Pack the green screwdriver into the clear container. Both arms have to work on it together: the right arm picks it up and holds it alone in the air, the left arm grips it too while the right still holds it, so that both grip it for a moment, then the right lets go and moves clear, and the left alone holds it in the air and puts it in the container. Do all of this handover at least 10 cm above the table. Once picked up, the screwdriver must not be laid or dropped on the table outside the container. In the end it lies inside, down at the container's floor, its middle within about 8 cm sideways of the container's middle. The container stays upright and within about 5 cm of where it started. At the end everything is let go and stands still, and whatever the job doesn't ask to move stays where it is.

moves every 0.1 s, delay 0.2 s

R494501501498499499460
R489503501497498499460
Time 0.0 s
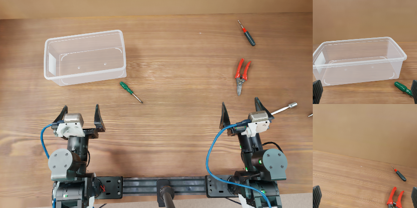C572 R560644299488499599598485512083 L438650297494509599600504505093

R479505503494497498470
R476504504492498497488
R472502506491499496494
R472495508492501496500
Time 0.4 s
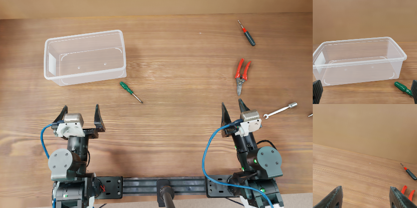C572 R551649299478508597596484523043 L438650297494509599600504505093

R482489507496503498500
R481491508495503498500
R475491510494501500500
R468491511493499500500
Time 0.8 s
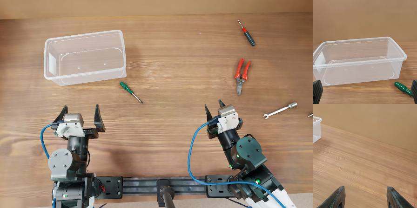C572 R540653300474523594593479531043 L438650297494509599600504505093

R466494511492499500500
R463494512492498501500
R460494513492497502500
R471490511496499503500
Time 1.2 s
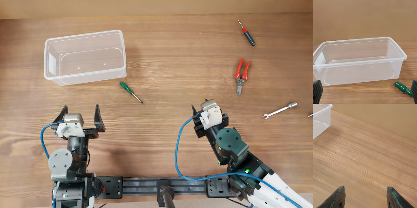C572 R528658302470538588589478540043 L438650297494509599600504505093

R470491511496498504500
R465494512494497503500
R457496513492495502500
R465496509494495503500
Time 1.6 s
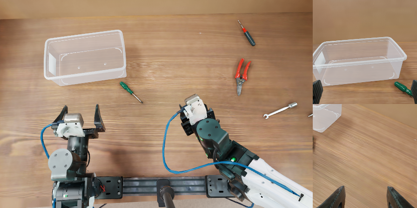C572 R520660304469546583587479544043 L438650297494509599600504505093

R464497509494494503500
R460500510492493503500
R453505512489492502500
R463501508492494503500
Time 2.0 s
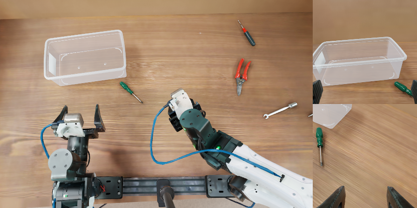C572 R509665307466556575584482552043 L438650297494509599600504505093

R462502509493493503500
R459504510492492503500
R453509512489491502500
R463505508492493502500
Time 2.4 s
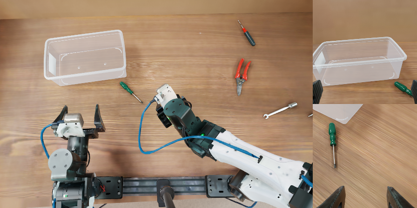C572 R501668310463563568580485557043 L438650297494509599600504505093

R464505509492493503500
R464507510492493503500
R463509512492492502500
R468508510492493502500
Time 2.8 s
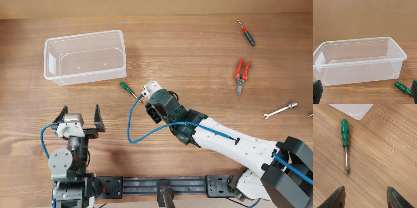C572 R490675313460572557575490565043 L438650297494509599600504505093

R474503509495494503500
R477501509496495503500
R480501509497496502500
R483501509497496502500
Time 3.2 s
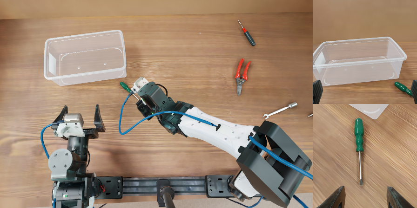C572 R484678314457576549572496569043 L438650297494509599600504505093

R485500509498496502500
R486500509498497502500
R487500510499497501500
R488500511499498501500
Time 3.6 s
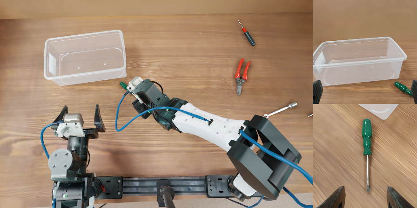C572 R481680314456578545570498572043 L438650297494509599600504505093

R490499511499498501500
R492497510
R494496509
R495496509
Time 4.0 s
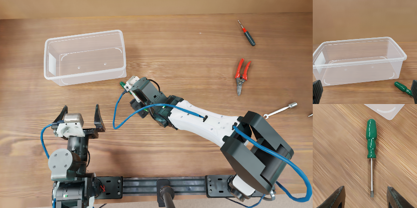C572 R479681315456579543569499573043 L438650297494509599600504505093

R495496509
R496496507
R497498504
R498499502
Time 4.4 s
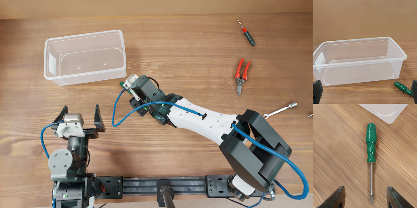C572 R478680317455578543568499573043 L438650297494509599600504505093

hold
hold
hold
hold
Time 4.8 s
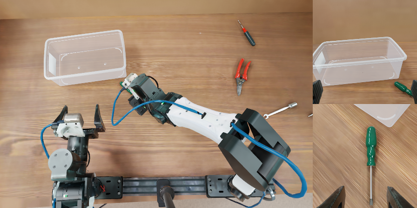C572 R478680317454578543568500573043 L438650297494509599600504505093

R497507507
R493515515
R489523518
R488523517
R488518513
R491510509
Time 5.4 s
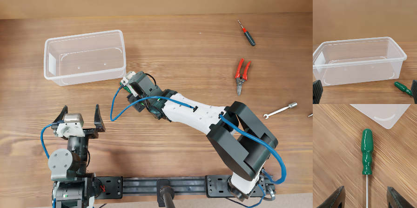C572 R475688323455579542568500573043 L438650297494509599600504505093

R492507508
R492506507
R492507507
R494508505
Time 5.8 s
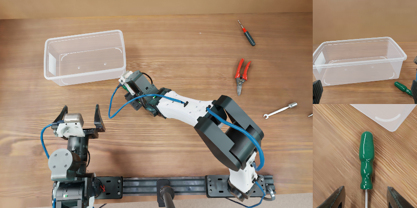C572 R472691325455578543568500573043 L438650297494509599600504505093

R494506505
R495505505
R494505505
R494505505
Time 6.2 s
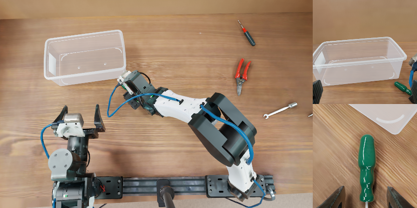C572 R471694326455579542568500573043 L438650297494509599600504505093

R496504503
R498502502
R498500501
R498499501
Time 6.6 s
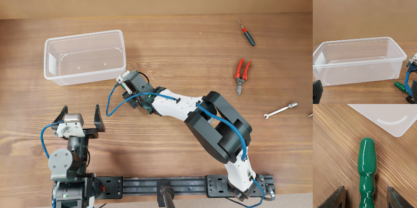C572 R470695327455579543568500573043 L438650297494509599600504505093

R498499501
R499499501
hold
hold
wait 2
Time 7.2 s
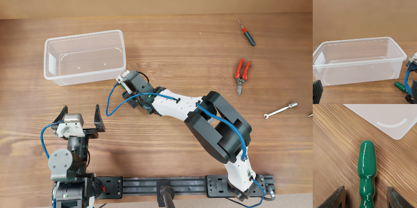C572 R469695328454578543568500573043 L438650297494509599600504505093

R500501500500500500460 L500500500500500500460
R500501500500500500460 L500500500500500500460
R500501499500500500482 L500500500500500500471
R500501499500500500486 L500500500500500500488
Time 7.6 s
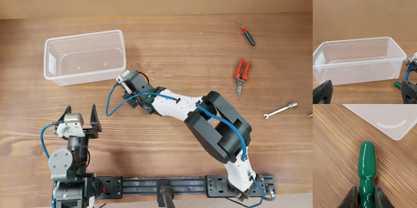C572 R469695328454578543568500573015 L438650297494509599600504505051

R501501499500500500486 L500500500500500500494
R501501499500500500486
hold
R501502499
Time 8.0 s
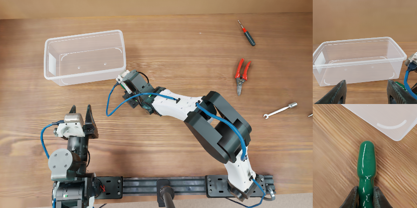C572 R469695328454577543568500573015 L438650297494509599600504505042

R501502499
R501502499
R505492492 L503498503498501500500
R509482485 L506497505496503499500
R512473480496504504490 L510493511491505499500
R511464480494509509490 L514484515490507498500
R506458485494513516490 L519479519489508498500
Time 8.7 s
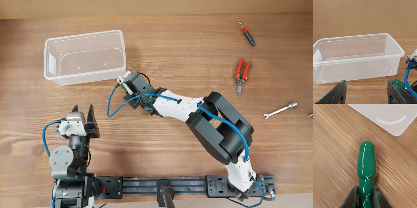C572 R472695325456579542568500573015 L440652299497516599600504502042

R504458487493516519490 L521480520488509498500
R503463489492517521490 L521481520487510497500
R504467491491518522490 L521483520487509496500
R505468492491519523490 L523483521487510496500
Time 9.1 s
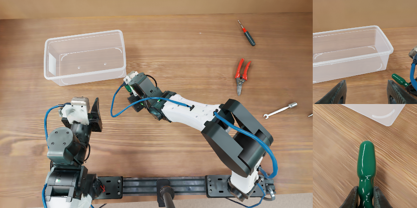C572 R475686321450575543576514563015 L446648305506532594600503493042

R507468494491519523490 L525483521487511495500
R508468496492519523490 L525483521487511495500
R508468498493518523490 L526482521488511495500
R508469499494518524490 L526483521488511495500
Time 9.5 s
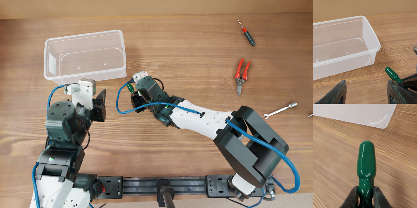C572 R477679319442566548581537546015 L454645312518551584598497481042

R509470499495518524490 L526484521487510495500
R511471500495518523490 L526484521487510495500
R512472502496518523490 L527483522488511495500
R512472504497518523490 L527485522488511495500
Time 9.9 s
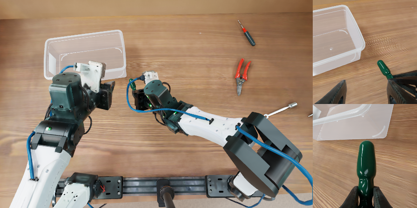C572 R478674318437556554577555534015 L460643317526564572596491473042

R514473506498519523490 L528487522487511495500
R515473508499519523490 L529489522487511495500
R515473509500519523490 L529490522487511495500
R516473510502519522490 L529491521487512495500
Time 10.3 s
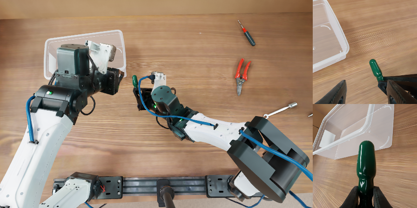C572 R480668319434540563566572523015 L468640324535575556593482467042

R516475511502519522490 L529492522487512495500
R516478512503518521490 L529494522488512495500
R515485511502517519490 L528496520489512495500
R513497508500513513490 L522497515493509496500
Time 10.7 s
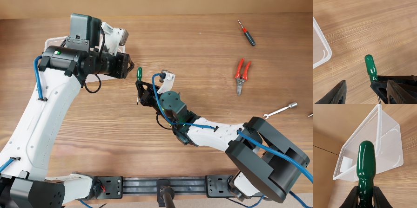C572 R483657324439517577547586519015 L477639330543583536588472461042

R513500508499512510490 L519497513494508496500
R511497508501510510490 L517498510494508496500
R510495508502510510490 L517500512494507496500
R509498507501508508490 L515502510494507497500
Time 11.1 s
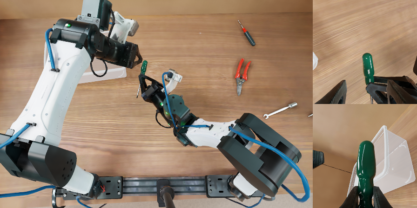C572 R485654327445506583537591518015 L482639334546585525584466458042

R507500505499507505490 L512501507496505497500
R506498504500506505490 L511500507498505497500
R506495506501506506490 L510500505497504497500
R506495507502506506490 L510502506497504497500
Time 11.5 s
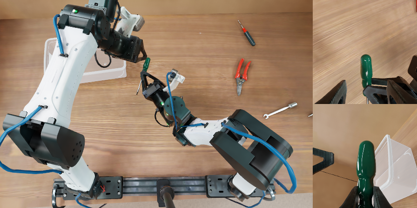C572 R487654328448502586533593518015 L484639336548586519583464457042

R506494508502506506490 L510504506496504497500
R505494507501505505490 L508504505497504498500
R504494506500504504490 L507502504498503498500
R503493506500504504490 L505501502499503498500
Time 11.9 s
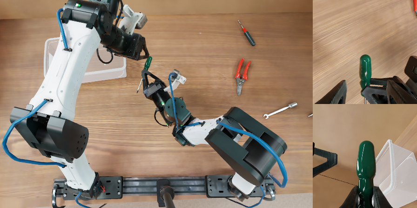C572 R488654329451499587531593519015 L486640337549586515581461457042

R503492505501503503490 L505501502500502498500
R503493505501503503490 L504502502
R502493505501503503490 L504502502
R502493505501502503490 L503502502
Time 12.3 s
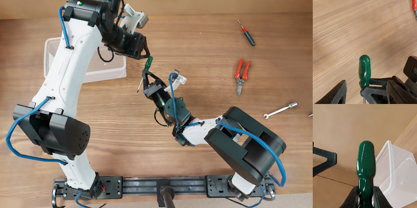C572 R488654330452498588530594518015 L487639337549586515581461456042

R501495503 L502501502
R501498501
R500499500
hold
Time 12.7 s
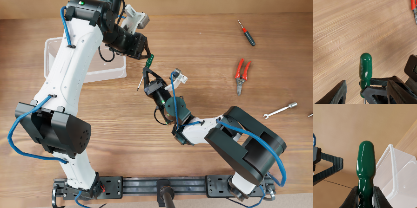C572 R489652331454497588528594518015 L488640337551585514580460455042

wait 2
L502506500
L505512499
L508520498
L508522494496499501500
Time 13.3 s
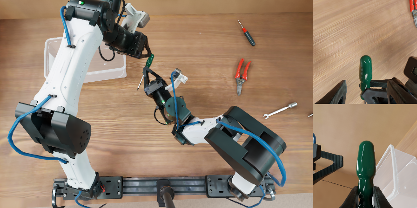C572 R489652331454496589528594518015 L489641339551584516579460453042

L506517495497499501500
L504515495497498501500
L503515496497498501500
L502514495497497501500
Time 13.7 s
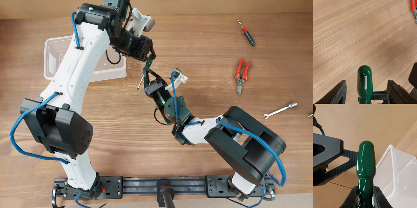C572 R489652331454496589528594518015 L492646339552584515578460452042

L501511496497497501500
L500511495496497501500
L501510496497497501500
L502513496497498502500
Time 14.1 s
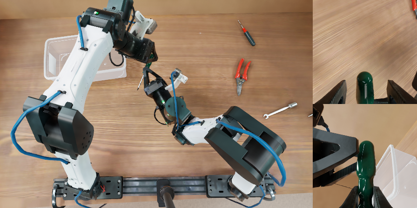C572 R489652331454496589528594518015 L493648339552584515578460452042

L501512495497498502500
L499511496497498502500
L497510496496497502500
L496510496496497502500
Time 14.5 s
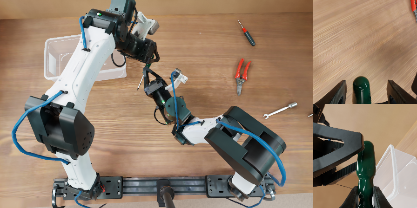C572 R489652331454496589528594518015 L495649339553584515578460452042

L496509496497497502500
L496509496497497502500
L497507497497498502500
L498502499
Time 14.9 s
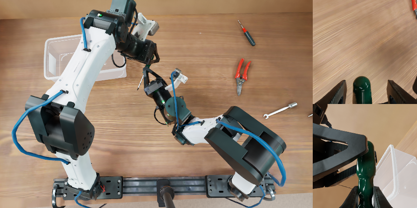C572 R489652331454496589528594518015 L494651338552585513579459454042

hold
hold
hold
hold
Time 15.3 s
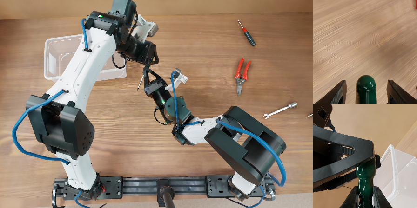C572 R489652331454496589528594518015 L494651338551585513580460455042

hold
L500499501501500500460
L500499501501500500460
L501499500500500499482
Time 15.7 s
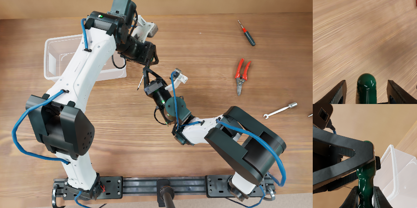C572 R489652331454496589528594518015 L493651338550586513580460455019

L501499500500500499481
L501499500500500499481
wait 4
R500500500499500500523
R500500500499500500523
R500500500500500500517
hold
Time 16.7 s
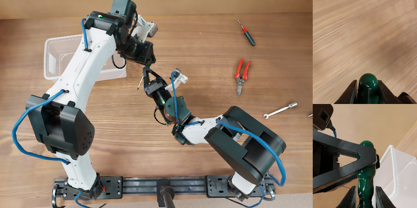C572 R489652331454497589528594518037 L494651338551585513580460455019

hold
hold
R505499491
R510499483
R518500471
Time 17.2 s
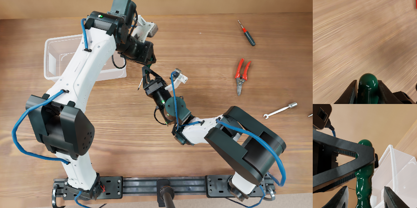C572 R489652330454496589528594518037 L494651338551585513580459455019

R524498463
R521494466
R523493467 L490500503501502501490
R527493467 L480499506501504502490
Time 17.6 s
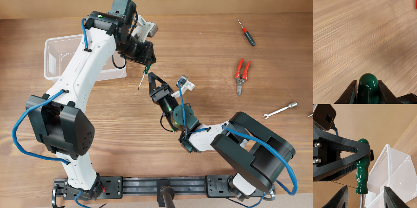C572 R496652322454496589528594518037 L494651338551585513580459455019

R526493470 L478499507501505503490
R522492476 L469499515506510504490
R520495479 L463500517510514505490
R517497483 L467501515510514505490
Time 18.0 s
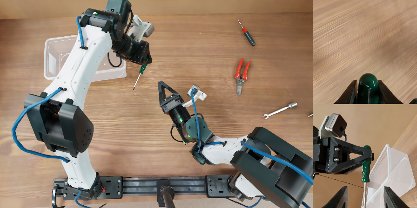C572 R503649315454495589527594519037 L488651339549586510579461453019

R511501488 L465503515512517507490
R506504493 L464504516513520509490
R504506494 L460506517513522513490
R504506494 L456508518513522515490
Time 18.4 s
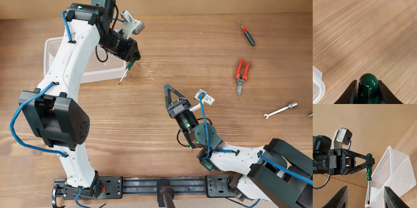C572 R506647312454494589526594520037 L478652343547587512573469439019

R503506494 L457509517512523517490
R503506494 L456510516511523518490
R503503496 L456511515510523519490
R501501497 L456512515509523519490
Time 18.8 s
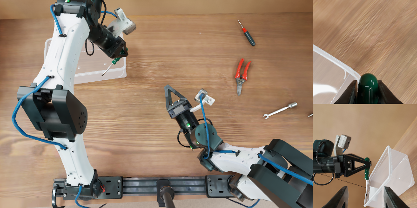C572 R507648311454496589527594519037 L465655348537592513560487421019

L455514514509523520490
L454515514508523520490
L453519513507523520490
L452522515507523519490
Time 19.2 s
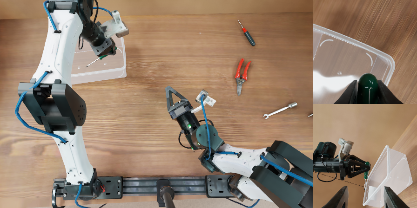C572 R507648311454496589527594519037 L453659352524596514543502410019

L464517511505517514490
L468524506501516513490
L470532505498516512490
L470538504496515512490
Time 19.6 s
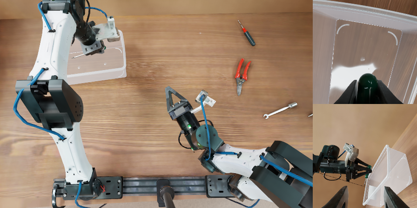C572 R507648310454496589527594519037 L445662356515597518529513405019

L472545501491511508490
L476546500488507505490
L481539502489504504490
L485534502492503503490
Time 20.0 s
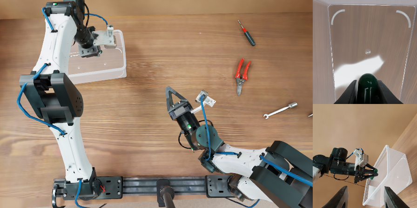C572 R507648310454496589528594518037 L438678357510599507516505402019

L488526502496502503490
L490522501497502502490
L490516500498501502490
L490517500498501502490
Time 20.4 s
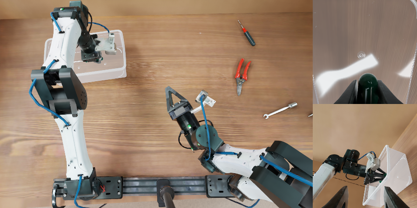C572 R507648310454496589528594518037 L437685358510600502515500401019

L490517499
L491519497497500502490
L491520494496500502490
L491519494497500502490
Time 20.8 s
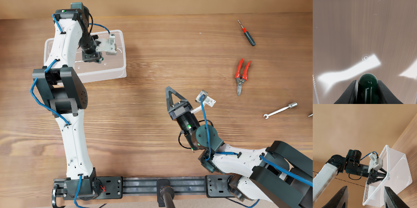C572 R507648310454496589528594518037 L437689359510599503515501401019

L491518494497500502490
L491516494497500502490
L491513496498500502490
L491511496497500502490
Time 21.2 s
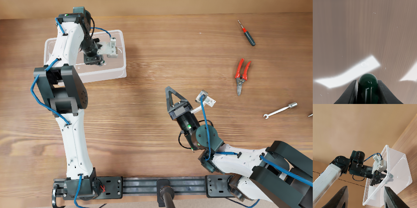C572 R507648310454496589528594518037 L437692359510599502515501401019

L491508495497500502490
L491507496498500502490
L491507497
L491507495497500502490
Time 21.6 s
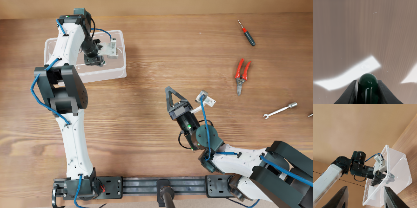C572 R507648310454496589528594519037 L437693358510600502515501401019

L491506496497500502490
L492506497
L495504498
L498499501
L498499501
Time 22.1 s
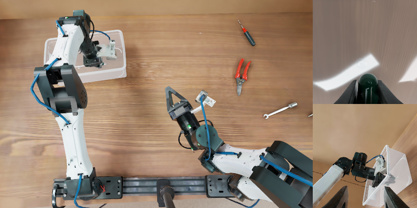C572 R507648310454496589528594519037 L435695358509600500515499401019

hold
hold
hold
hold
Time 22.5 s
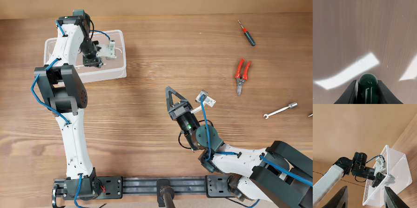C572 R507648310454496589528594519037 L434695358508600500514499401019

hold
L501499500501500500516
L501500500501500500516
L501500499500500500513
L501500498
L501500498
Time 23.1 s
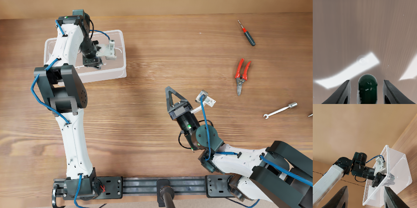C572 R507648310454496589528594519037 L434695358508600500514499401034

L501500498
L501487499
L501474498
L501452498504500500500
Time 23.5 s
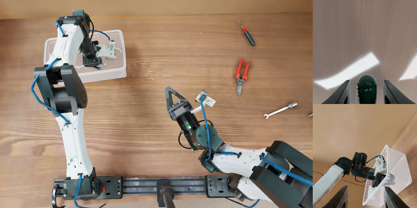C572 R507648310454496589528594519037 L434695356508600498514497401034

L500433503510500500500
L501419497514500501500
L501410494516500501500
L501422488514500501500
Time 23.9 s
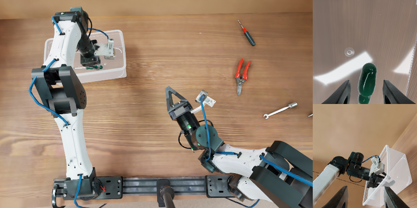C572 R507648310454496589528594519037 L435680354508600501514500401034

L502442484510500500500
L501470486504500500500
L501485493
L500491497
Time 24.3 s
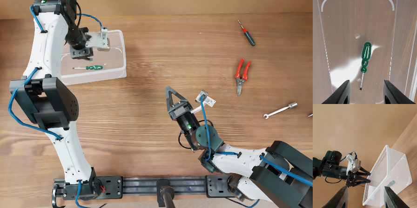C572 R507648310454496589528594519037 L435664350507599511514510402034

L500491498
L500490499
L500490499
L500489500
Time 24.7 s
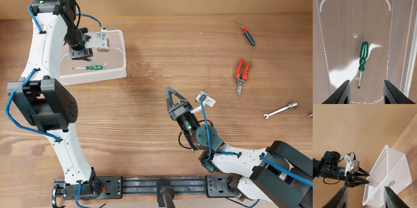C572 R507648310454496589528594519037 L435664350507599510514509401034

L500490500
L500491500
L500495501
L500498501
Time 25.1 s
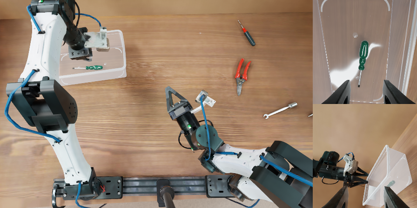C572 R507648310454496589528594519037 L435662350507599512514511402034

hold
hold
hold
hold
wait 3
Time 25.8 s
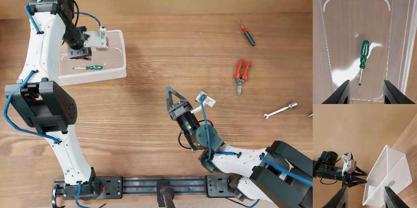C572 R507648310454496589528594519037 L435661350507599512514511402034

hold
hold
hold
hold
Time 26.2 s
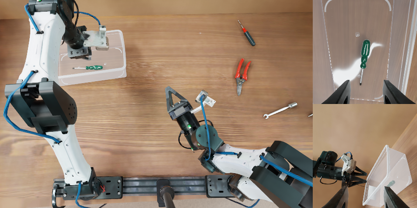C572 R507648310454496589528594519037 L435661350507599513514512402034

hold
hold
hold
hold
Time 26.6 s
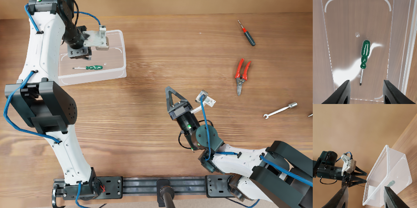C572 R507648310454496589528594519037 L435661350507599513514512402034

done
